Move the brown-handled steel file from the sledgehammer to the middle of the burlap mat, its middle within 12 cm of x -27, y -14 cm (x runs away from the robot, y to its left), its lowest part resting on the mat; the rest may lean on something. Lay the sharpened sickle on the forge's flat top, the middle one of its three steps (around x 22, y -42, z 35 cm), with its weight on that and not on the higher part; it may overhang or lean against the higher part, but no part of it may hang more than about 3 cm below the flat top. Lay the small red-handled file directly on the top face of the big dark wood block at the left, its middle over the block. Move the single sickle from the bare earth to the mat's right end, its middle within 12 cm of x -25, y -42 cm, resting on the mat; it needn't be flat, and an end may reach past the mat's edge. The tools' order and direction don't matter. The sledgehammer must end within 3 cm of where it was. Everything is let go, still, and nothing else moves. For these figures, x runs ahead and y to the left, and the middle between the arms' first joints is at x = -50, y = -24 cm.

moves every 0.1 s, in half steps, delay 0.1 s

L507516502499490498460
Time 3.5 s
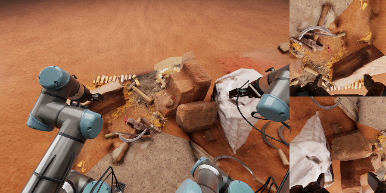C546 R614627368501587550400501500087 L429632368498588547400497501087

L515532504499482498460
L534574509498458497460
L551610511496438495490
L570650517495416494469
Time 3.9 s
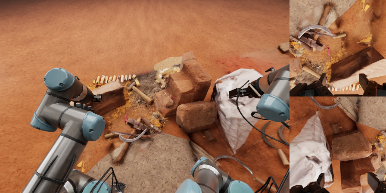C546 R614627368501587550400501500087 L431637369494589546401498490058

L583678520494400492484
L591698521496390491494
L597708522496384491494
L599714521496380491500
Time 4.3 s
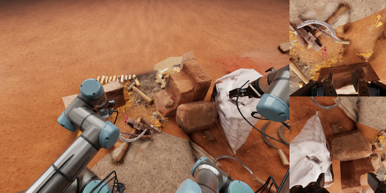C546 R614627368501587550400501500087 L441659371480590538413501450042

L601716521494378492500
L601718521494376492500
L601718521493376490500
L597710519493382490500
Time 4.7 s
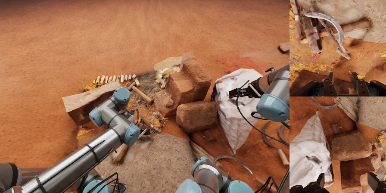C546 R614627368501587550400501500087 L453684374468592521449502414042

L593700517494388492500
L576662515495408494500
L562630513496426495500
L542586509498452497500
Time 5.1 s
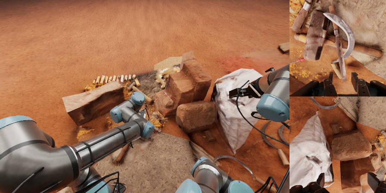C546 R614627368501587550400501500087 L464707376466594504490500400042

L525552506499470498500
L514528505499484498500
L507514502500492500500
L504506502
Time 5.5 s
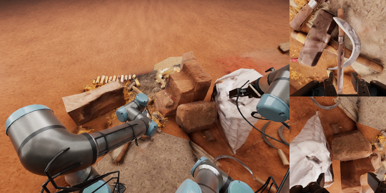C546 R614627368501587550400501500087 L466713376466594499502500400042

hold
hold
hold
hold
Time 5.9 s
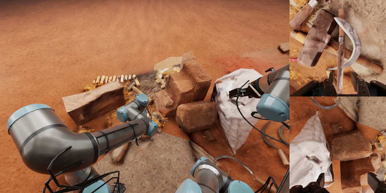C546 R614627368501587550400501500087 L467714377466594499503500400042

L497512500
L492526499500502497500
L480554497
L471580495
L465596494
L461604495
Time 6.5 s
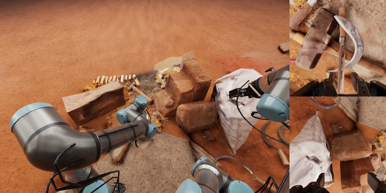C546 R614627368501587550400501500087 L465720377467594499503500400042

L464596495
L466586495
L472572496
L475560497
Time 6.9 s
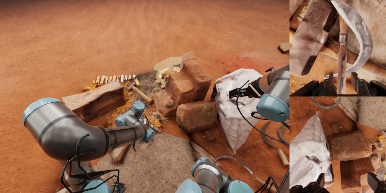C546 R614627368501587550400501500087 L461732376467594499503500400042

L482542496500500500460
L488526497500500500460
L490514497500500500460
L493508498
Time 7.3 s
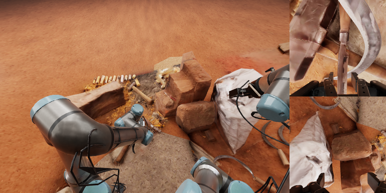C546 R614627368501587550400501500087 L459736376467595500503500400028

L496504498500500500472
L496504498500500500479
L496502498500500500479
L496502498498500501479
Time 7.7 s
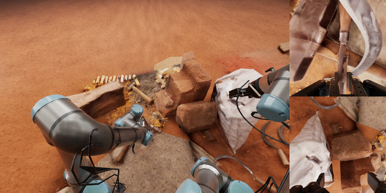C546 R614627368501587550400501500087 L459737376467595500503500400021

L496502498
L496502498
L496502498
L496502498
L496500498
L496500498
hold
L496500498
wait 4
L486488498
L474474495
L449458496
L429446496
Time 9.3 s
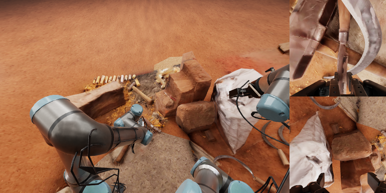C546 R614627368501587550400501500087 L457735376467594499503500400021

L400438498
L380434501
L372424504501500482490
L372416507502500466490
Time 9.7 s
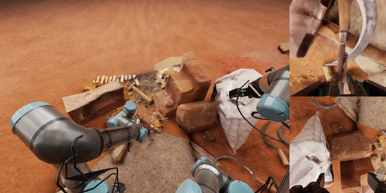C546 R614627368501587550400501500087 L445727376467595499503500400021

L392418507501500459490
L413424508502500456490
L443442508503500465490
L465462507503500478490
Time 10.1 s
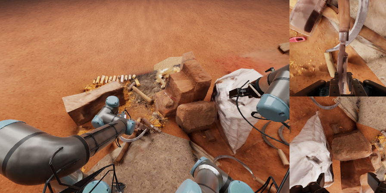C546 R614627368501587550400501500087 L432718377483599499503499400021

L482478503502500486490
L492488503502500493490
L497494502
L500496503
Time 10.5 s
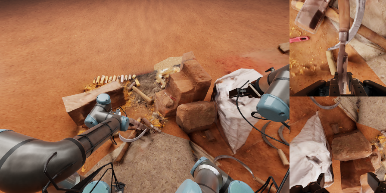C546 R614627368501587550400501500087 L430716377489599499503500400021

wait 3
L509498486499498498490
L517500470499494498490
L538504428498484497490
L558508391496476495490
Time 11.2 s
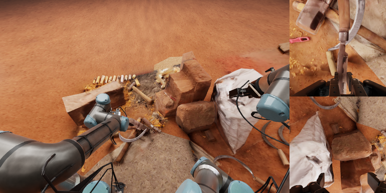C546 R614627368501587550400501500087 L431715375490599500504500400021

L586516359495468494490
L610524337494462492490
L634536333494456492490
L651548335494454492490
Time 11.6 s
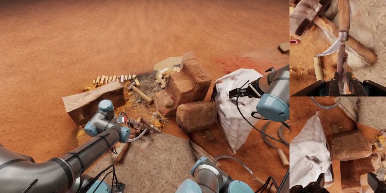C546 R614627368501587550400501500087 L443717359493600497518498402021

L665562350494452492490
L676572361493452490490
L680580376493454490490
L680584386493454490490
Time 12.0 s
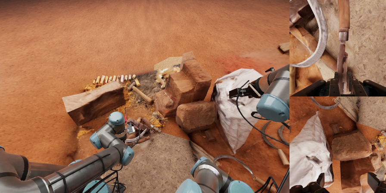C546 R614627368501587550400501500087 L464724341498600494537495407021

L650594406492462493490
L619602425495470496490
L579604448496480498490
L547604467497488500490
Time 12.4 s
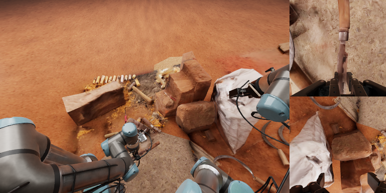C546 R614627368501587550400501500087 L481736331502600492551492414021

L524592479
L510578487
L504554492500500500528
L499534496500500500528
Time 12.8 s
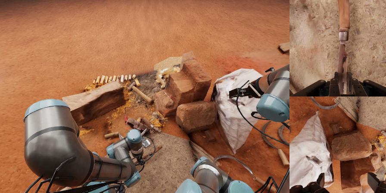C546 R614627368501587550400501500087 L485746329503600491553491416021

L498520497500500500528
L498510497500500500528
L498506497498500501520
L498504497
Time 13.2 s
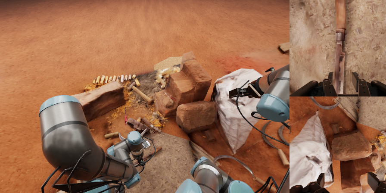C546 R614627368501587550400501500087 L485748329503600491553491416049

L498504497
L498502497
L497502500
hold
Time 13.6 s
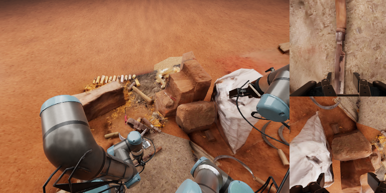C546 R614627368501587550400501500087 L485748329503600491553491416049

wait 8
L500484500
L500466503
L492428513
L487394522
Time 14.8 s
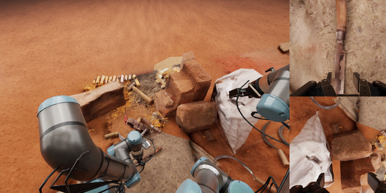C546 R614627368501587550400501500087 L484746329502600490553491416049

L455386559499506498509
L423388591496510495509
L390412623495516494509
L368434643492518493509
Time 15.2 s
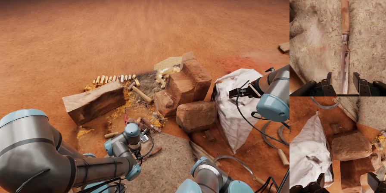C546 R614627368501587550400501500087 L479733337503599489551489414056

L354456656492520493500
L348470663492520493500
L345486666492520493500
L343498667492522493500
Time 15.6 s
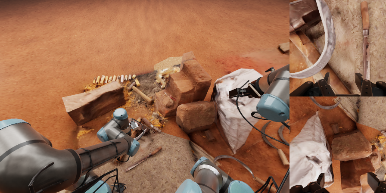C546 R614627368501587550400501500087 L462728356505599486543485411058

L343514667491522492500
L343528667491522492500
L353536657492520493500
L363542647492518493500
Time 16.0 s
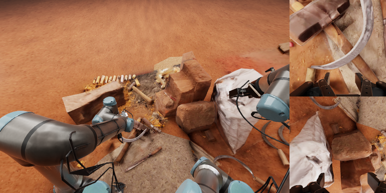C546 R614627368501587550400501500087 L444730376506598482534481408058

L388538620494514495500
L411534595495512496500
L440524563498508497500
L463514538
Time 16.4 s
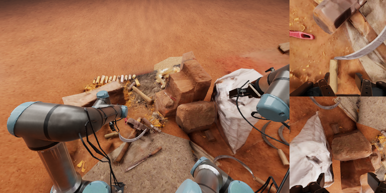C546 R614627368501587550400501500087 L431734390507597479528478407058

L480508520
L490504510
L495502504
hold
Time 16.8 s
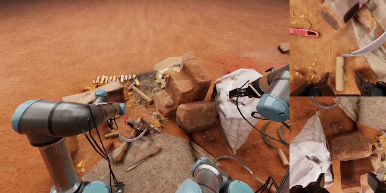C546 R614627368501587550400501500087 L428735392508597479527477406058

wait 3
L500514497
L502526493
L503558488
L504584479
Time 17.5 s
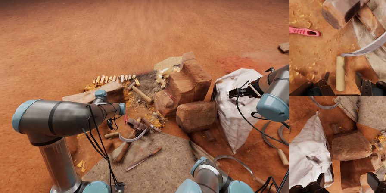C546 R614627368501587550400501500087 L428737392508597479527478406058

L507600477
L509608473
L509600476
L509590478
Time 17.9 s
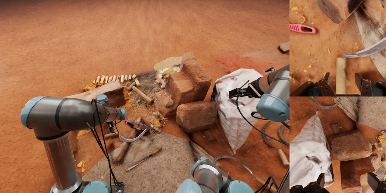C546 R614627368501587550400501500087 L429749389507597479527478406058

L508576481
L508562484
L506544488500500500460
L504528492500500500460
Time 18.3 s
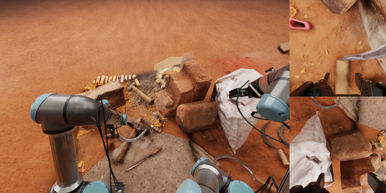C546 R614627368501587550400501500087 L429758387507597479527478406058

L504516495500500500460
L502508496
L503504498498500501460
L502502499498500501471
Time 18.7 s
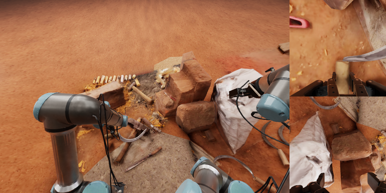C546 R614627368501587550400501500087 L430759387507597479527478406029

L502502499498500501471
L502500499500500500471
hold
hold
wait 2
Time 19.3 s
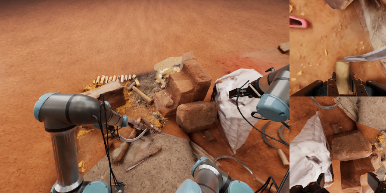C546 R614627368501587550400501500087 L430759387507598479527478406029

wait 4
L502484499
L502466499
L504422499
L504380502
L520338510501490502490
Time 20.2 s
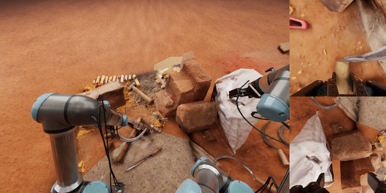C546 R614627368501587550400501500087 L430755386507597479527477406029

L535308516501478502490
L559294525502460503490
L580288530504446502490
L597288535504434502490
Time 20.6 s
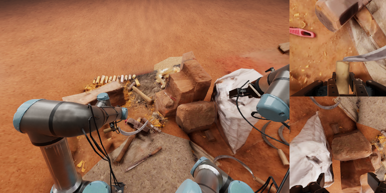C546 R614627368501587550400501500087 L435732389508598480537478410029

L608290536504428502490
L613292540504424502490
L617292542502422503490
L623296543502420503490
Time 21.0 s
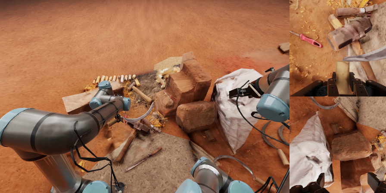C546 R614627368501587550400501500087 L448708394512598485563480425029

L628300543502418503490
L638308546504418502490
L647316549504416502490
L661332554505414504490
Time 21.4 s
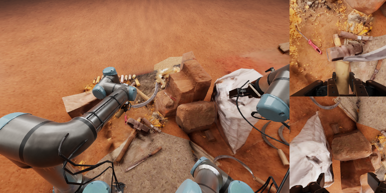C546 R614627368501587550400501500087 L463685400515598491585482450029

L671344556505412504490
L684364561505410504490
L694380564505410504490
L704404566502410503490
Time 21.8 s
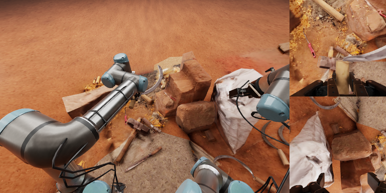C546 R614627368501587550400501500087 L484668407515599499598485484029

L709420567502410503490
L715442568502412503490
L719458570504414502490
L722476570504416502490
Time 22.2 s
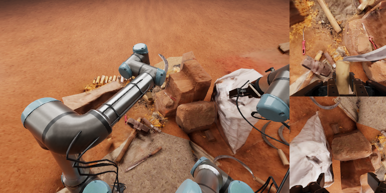C546 R614627368501587550400501500087 L509659416513599505597486521029

L724486571504418502490
L724494571504420502490
L724498571502420503490
L711502566502426503490
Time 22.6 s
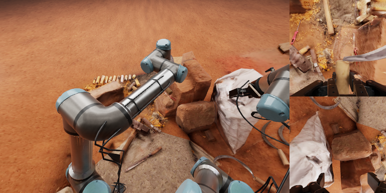C546 R614627368501587550400501500087 L536658425509599510584487552029

L698502563502430503490
L660502549502442503490
L627502539502454503490
L584500524501470502490
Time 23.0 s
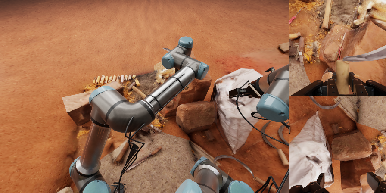C546 R614627368501587550400501500087 L559659432504599513567487573029

L551498514501482502490
L525498506501490502490
L511496502
L504496499
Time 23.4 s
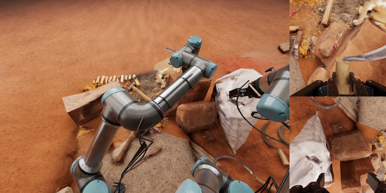C546 R614627368501587550400501500087 L565659434503599514561487578029

L502496499
L500496500
L500494500
L500496500
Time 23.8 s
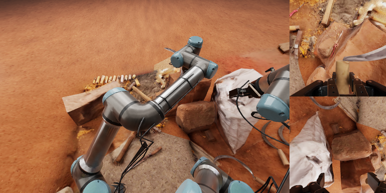C546 R614627368501587550400501500087 L565659434502599514561487578029

L499496498
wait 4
L501512504497500502490
L504528512492500506490
L508546517486500508490
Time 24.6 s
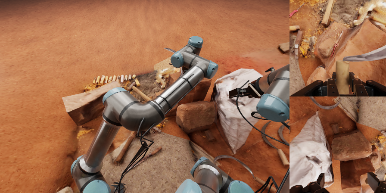C546 R614627368501587550400501500087 L566659434502599514561488578029

L510564523483500510490
L507566520484500509490
L504564515490500507490
L502548509494500505528
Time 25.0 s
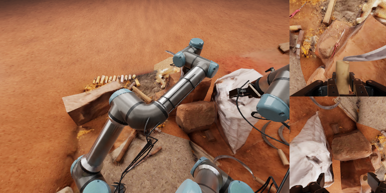C546 R614627368501587550400501500087 L567666436498600507561496579029

L499532506497500502528
L500518503498500501528
L500512503498500501528
L500508503500500500523
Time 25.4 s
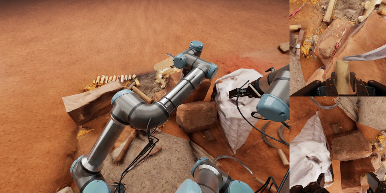C546 R614627368501587550400501500087 L567669437497600506561497579052

L500506503500500500506
L500504503
L500504503
hold
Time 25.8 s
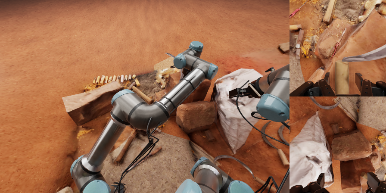C546 R614627368501587550400501500087 L567670437497600506561497579057

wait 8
L499482498502500499500
L499464498505500496500
L489424496511500492500
L480382493519500485500
L427404490515510486500
L376440489508520491500
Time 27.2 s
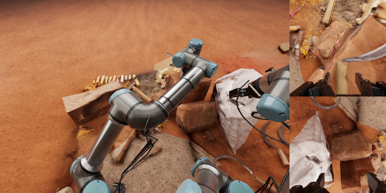C546 R614627368501587550400501500087 L565662437500599511561491578057

L330488488502526496500
L302526487499532498500
L289552487496534501500
L282566484496534501500
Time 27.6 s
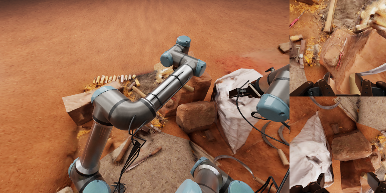C546 R614627368501587550400501500087 L545661436503599511570490571057

L282580484494534502500
L285588485494534502500
L290600484494534502500
L294610486494534502500
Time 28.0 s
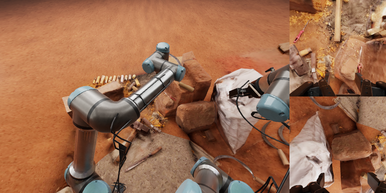C546 R614627368501587550400501500087 L519671435503600508579492560057

L301622485494536502500
L306630486494536502500
L316640486494536502500
L322648487494536502500
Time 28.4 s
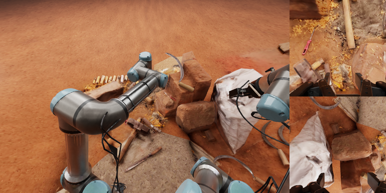C546 R614627368501587550400501500087 L495687433503600505587495548057

L329656487495536504500
L334662486495536504500
L336670486494536505500
L339672486492534503500
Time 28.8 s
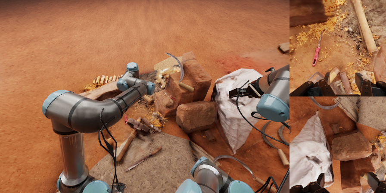C546 R614627368501587550400501500087 L474706432502600502594497535057

L348664488492532503500
L358654488494530502500
L384626490494526502500
L407600490497520502500
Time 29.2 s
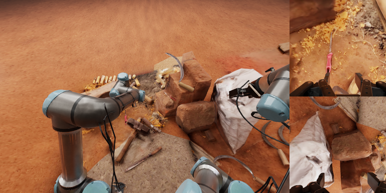C546 R614627368501587550400501500087 L456725431501600499598499522057

L438566494498514501500
L462540496498508501500
L479522499
L490510500
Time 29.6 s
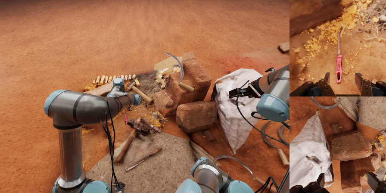C546 R614627368501587550400501500087 L449733430501600498599500516057

L494504499
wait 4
L500516500502500496500
L497530500501500492500
L494566499504500482500
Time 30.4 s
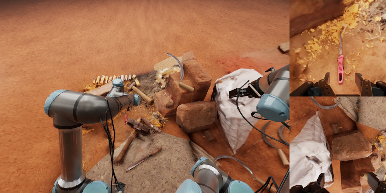C546 R614627368501587550400501500087 L448734430501600498599499516057

L493596498503500475500
L496614498505500476500
L499622498503500480500
L504614499503500488500
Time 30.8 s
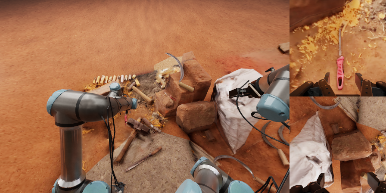C546 R614627368501587550400501500087 L448746430510599499598490516057

L507602500501500492500
L509584498
L509570498
L506548498500500500460
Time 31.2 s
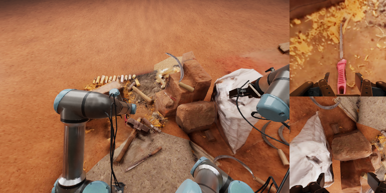C546 R614627368501587550400501500087 L448758430513599500598487516057

L504530499500500500460
L504516499500500500460
L503508500
L503504500500500500460
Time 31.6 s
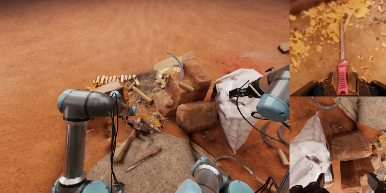C546 R614627368501587550400501500087 L449761430514599500598487516028

L503502500500500500473
L503502500500500500480
L503502500500500500480
L503502500500500500480
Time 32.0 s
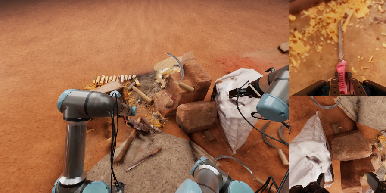C546 R614627368501587550400501500087 L449761430514599500598487516020

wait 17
L503484500
L503466500
L500420500
L498376501
L488332504500512500490
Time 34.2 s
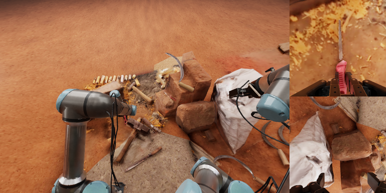C546 R614627368501587550400501500087 L449756429513599500598487516019

L479302509502526499490
L467280510502538499490
L458270511502546499490
L448266514502554499490
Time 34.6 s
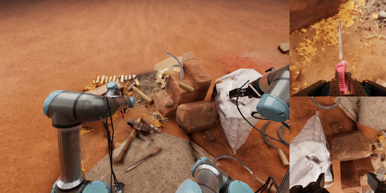C546 R614627368501587550400501500087 L446733430513599498599487505019

L439266516502558499490
L408284525503562498490
L380302531503566498490
L342348540503568498490
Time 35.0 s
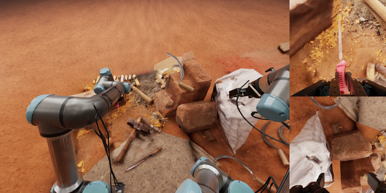C546 R614627368501587550400501500087 L437706433513599496597486481019

L313390549503568498490
L293436554503566500490
L280474557502562499490
L274496559502560499490
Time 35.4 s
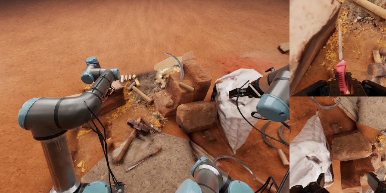C546 R614627368501587550400501500087 L414694439512599493588486454019

L269510560502558499490
L280516557502556499490
L290518554502552499490
L330516544500542500490
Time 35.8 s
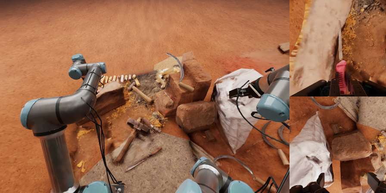C546 R614627368501587550400501500087 L387695447511599491574486434018

L364512536500534500490
L410508523500522500490
L445504514500514500490
L470502507500508500490
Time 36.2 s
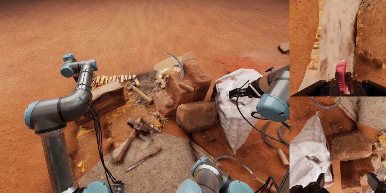C546 R614627368501587550400501500087 L372697451510599490565486425018

L487500502
L494500502
hold
hold
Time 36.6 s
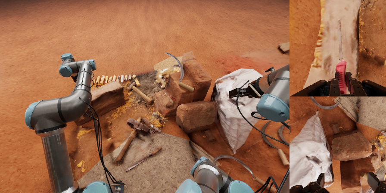C546 R614627368501587550400501500087 L370697451510599490564486424018

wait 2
L500516500
L500534500
L500554500
L499570498
L499570498
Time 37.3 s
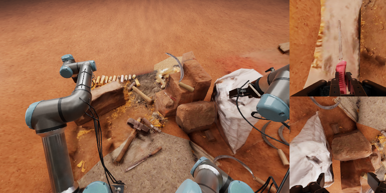C546 R614627368501587550400501500087 L370701451510599490563486424018

L499566498
L500548500500500500528
L500532500500500500528
L500518500500500500528
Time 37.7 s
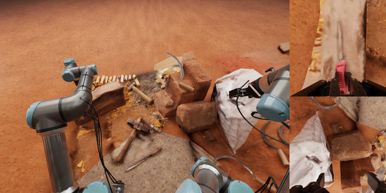C546 R614627368501587550400501500087 L370708451510599490563486424018

L500510500500500500528
L500506500500500500521
hold
hold
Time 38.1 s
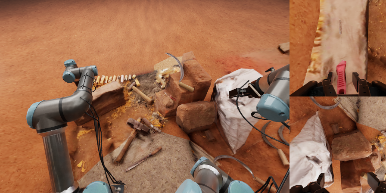C546 R614627368501587550400501500087 L370709451510599490563486424046

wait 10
L500482500
L500464500
L500422500500500500540
L500384500500500500540
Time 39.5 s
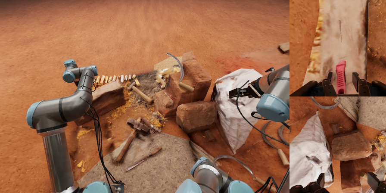C546 R614627368501587550400501500087 L370707451510599489563485424046

L500354500500500500540
L500336500500500500540
L500352500501500502527
L500372500503500500511
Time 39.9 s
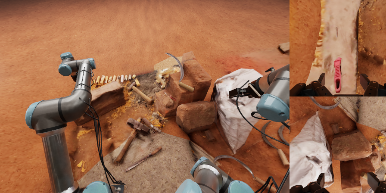C546 R614627368501587550400501500087 L370690451510599489563485424087

L500412500
L502444499
L502468499
L500482500
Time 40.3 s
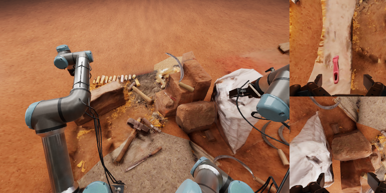C546 R614627368501587550400501500087 L370681451509599490563486424087

L500490500
L500492500
L500494500
L500496500
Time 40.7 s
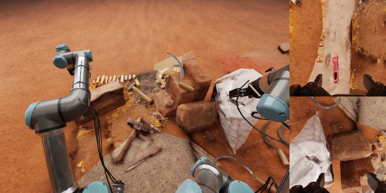C546 R614627368501587550400501500087 L370680451510599490563486424087

L501496502
L501496502
L501496502
L501496502
L501496502
hold
R508514491499496498478
R517528482496492498478
R537562459492484496478
R552592440488476494490
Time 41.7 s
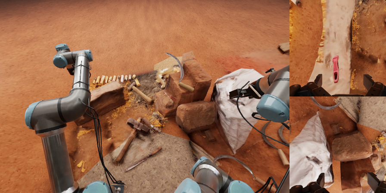C546 R615629366500587549400501498081 L370679451510599490563486424087

R571626418482466493485
R586650402480460493500
R595666393478456491500
R600674387478454491500
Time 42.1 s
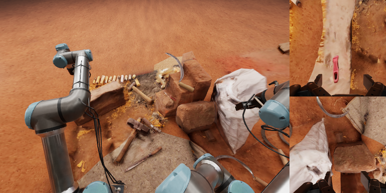C546 R624644357497591542401504484065 L370679451510599490563486424087

R602678383477452490500
R602680380476452491500
R604680379476450491500
R604682379476450491500
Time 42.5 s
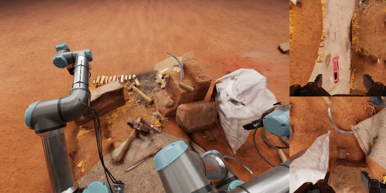C546 R637666343494595532407506464065 L370679451510599490563486424087

R604682379476450491500
R604682379476452491500
R604682379476452491500
R604682379476452491500
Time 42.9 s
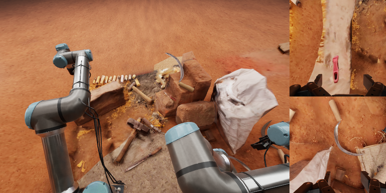C546 R650687328493598520416505445065 L370679451510599490563486424087

R604684379476450491500
R604684379476450491500
R599674385477454490500
R592664390478456491500
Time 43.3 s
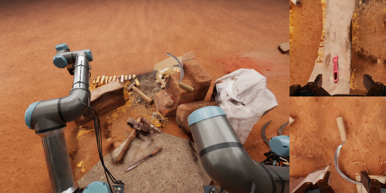C546 R663709314494599509430502429065 L370679451510599490563486424087

R575634410482464493500
R560608427485472494500
R538572451490480497500
R523544470493488498500
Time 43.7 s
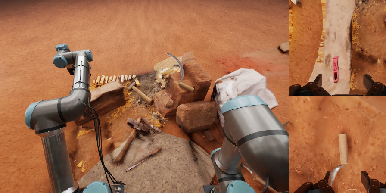C546 R672725304496600501441498420065 L370679451510599490563486424087

R511524484497494500500
R504512492
R502506496
hold
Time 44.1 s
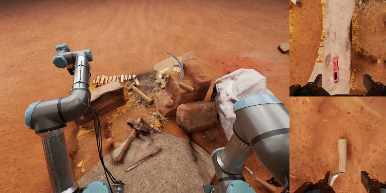C546 R674728302497600499443498418065 L370679451510599490563486424087

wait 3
R499514498
R499528498497500500500
R497558500
R496584498496502498500
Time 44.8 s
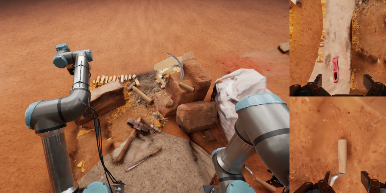C546 R674730301497600499443497418065 L370679451510599490563486424087

R494602499
R494610499
R494602499
R494590499
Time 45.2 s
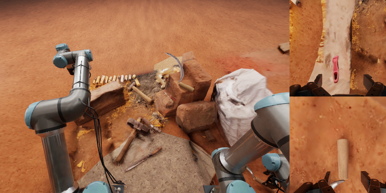C546 R674742301497600498442497419065 L370679451510599490563486424087

R494574499
R497562500
R497542500499500498460
R497528500500500500460
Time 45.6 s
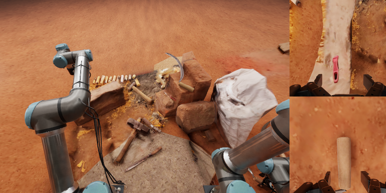C546 R673751301497600498442497419065 L370679451510599490563486424087

R499514498500500500460
R500508500
R500504500500500500460
R500502500500500500460
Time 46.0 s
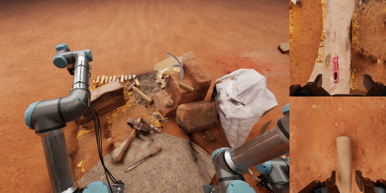C546 R673753301497600498442497419029 L370679451510599490563486424087

R500500500500500500471
R497494500500500500473
R497494500500500500473
R498494501500500500473
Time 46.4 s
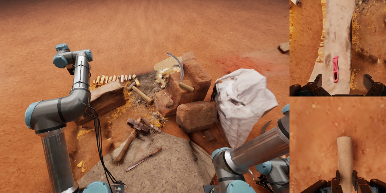C546 R673752301497600498442497419027 L370679451510599490563486424087

R498496501
hold
hold
hold
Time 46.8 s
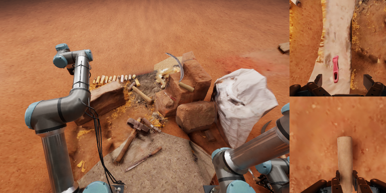C546 R673752301497600498442497419027 L370679451510599490563486424087

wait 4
R500482500
R500466500
R492426506
R486390515
R453378551499484498490
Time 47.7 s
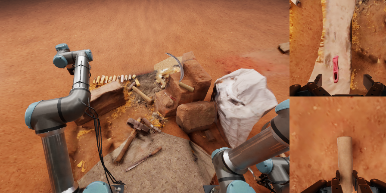C546 R672746302497600498442496419027 L370679451510599490563486424087

R423378584500466497490
R391398618500452497490
R371416641502444496490
R354434648502440496490
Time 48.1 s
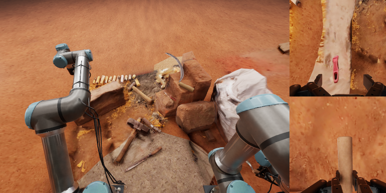C546 R662733312498600497454497411027 L370679451510599490563486424087

R340446649502438496490
R323458634502438496490
R311468621502440496490
R295478598501436494490
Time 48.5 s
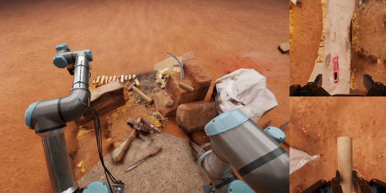C546 R643726330501600498478498402027 L370679451510599490563486424087

R285488580501432494490
R275496558501428494490
R273504542501426494490
R271510526502426496490
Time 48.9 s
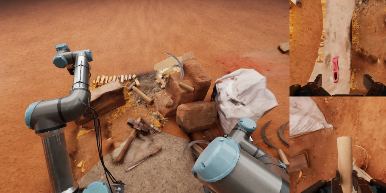C546 R617725340503600499507499400027 L370679451510599490563486424087

R270514514502428496490
R281516503502434496490
R294518496500440497490
R331516493500452497490
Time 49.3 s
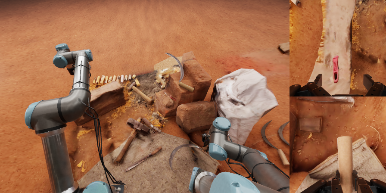C546 R590727342505600501535499406027 L370679451510599490563486424087

R367512493500462497490
R412508496500476497490
R446504498502486499490
R473502501502492499490
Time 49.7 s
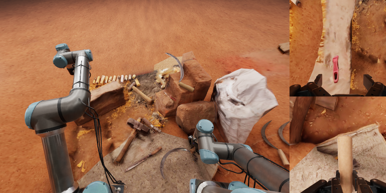C546 R575728341506600502549499413027 L370679451510599490563486424087

R487500502
R495500504
hold
hold
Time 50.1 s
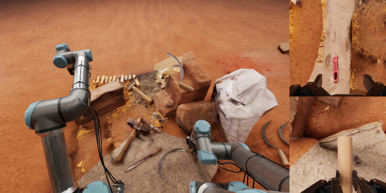C546 R573728341506600502550499413027 L370679451510599490563486424087

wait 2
R501518502
R501538502
R501562502
R502580499498500501490
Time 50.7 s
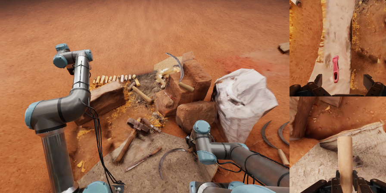C546 R573731342506600503550499413027 L370679451510599490563486424087

R502578499
R500572497
R500552497498502501528
R500534497498502501528
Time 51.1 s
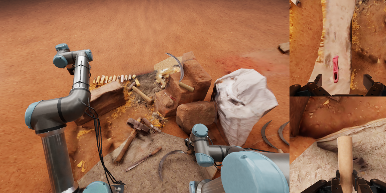C546 R573740342506600502550499414027 L370679451510599490563486424087

R500520497500502500528
R500510497500500500528
R500506497500500500528
R500504497500500500513
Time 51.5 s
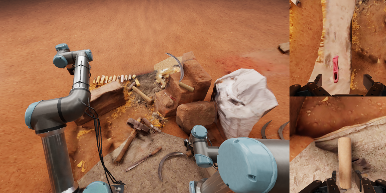C546 R573742342506600502550499413055 L370679451510599490563486424087

R500502497
hold
R500502497
R500502497
R499502496
R499500496
R499500496
R499500496
R500500497
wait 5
R502484499
R500468500
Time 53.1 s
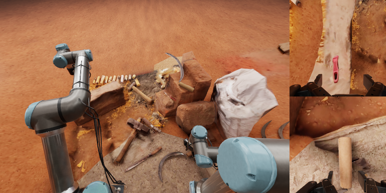C546 R573742342506600502550499413055 L370679451510599490563486424087

R500424500500500500533
R501386504500500500533
R500356503500500500533
R500336503500500500533
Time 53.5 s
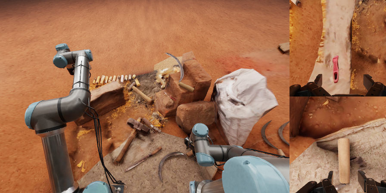C546 R573733342506600502550499413062 L370679451510599490563486424087

R498352501500500500525
R500374500500500500511
R499414498
R500446500
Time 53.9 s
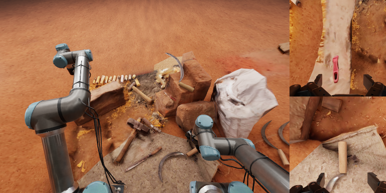C546 R573716342506600502550499413087 L370679451510599490563486424087

R500470500
R498484501
R500492503
R500494503
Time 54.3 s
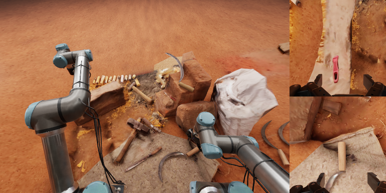C546 R573713342506600502550499413087 L370679451510599490563486424087

R500496503
hold
hold
hold
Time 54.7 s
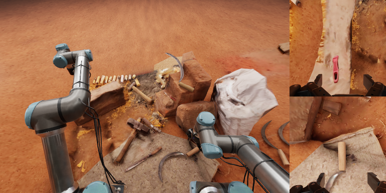C546 R573712342506600502550499413087 L370679451510599490563486424087

hold
hold
hold
hold
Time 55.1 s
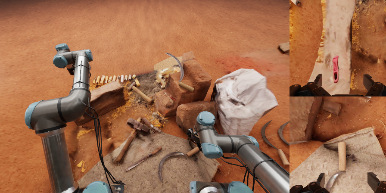C546 R573712342506600502550499413087 L370679451510599490563486424087

hold
hold
hold
hold
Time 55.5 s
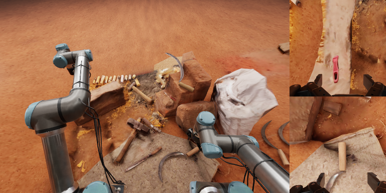C546 R573712342506600502550499413087 L370679451510599490563486424087

done
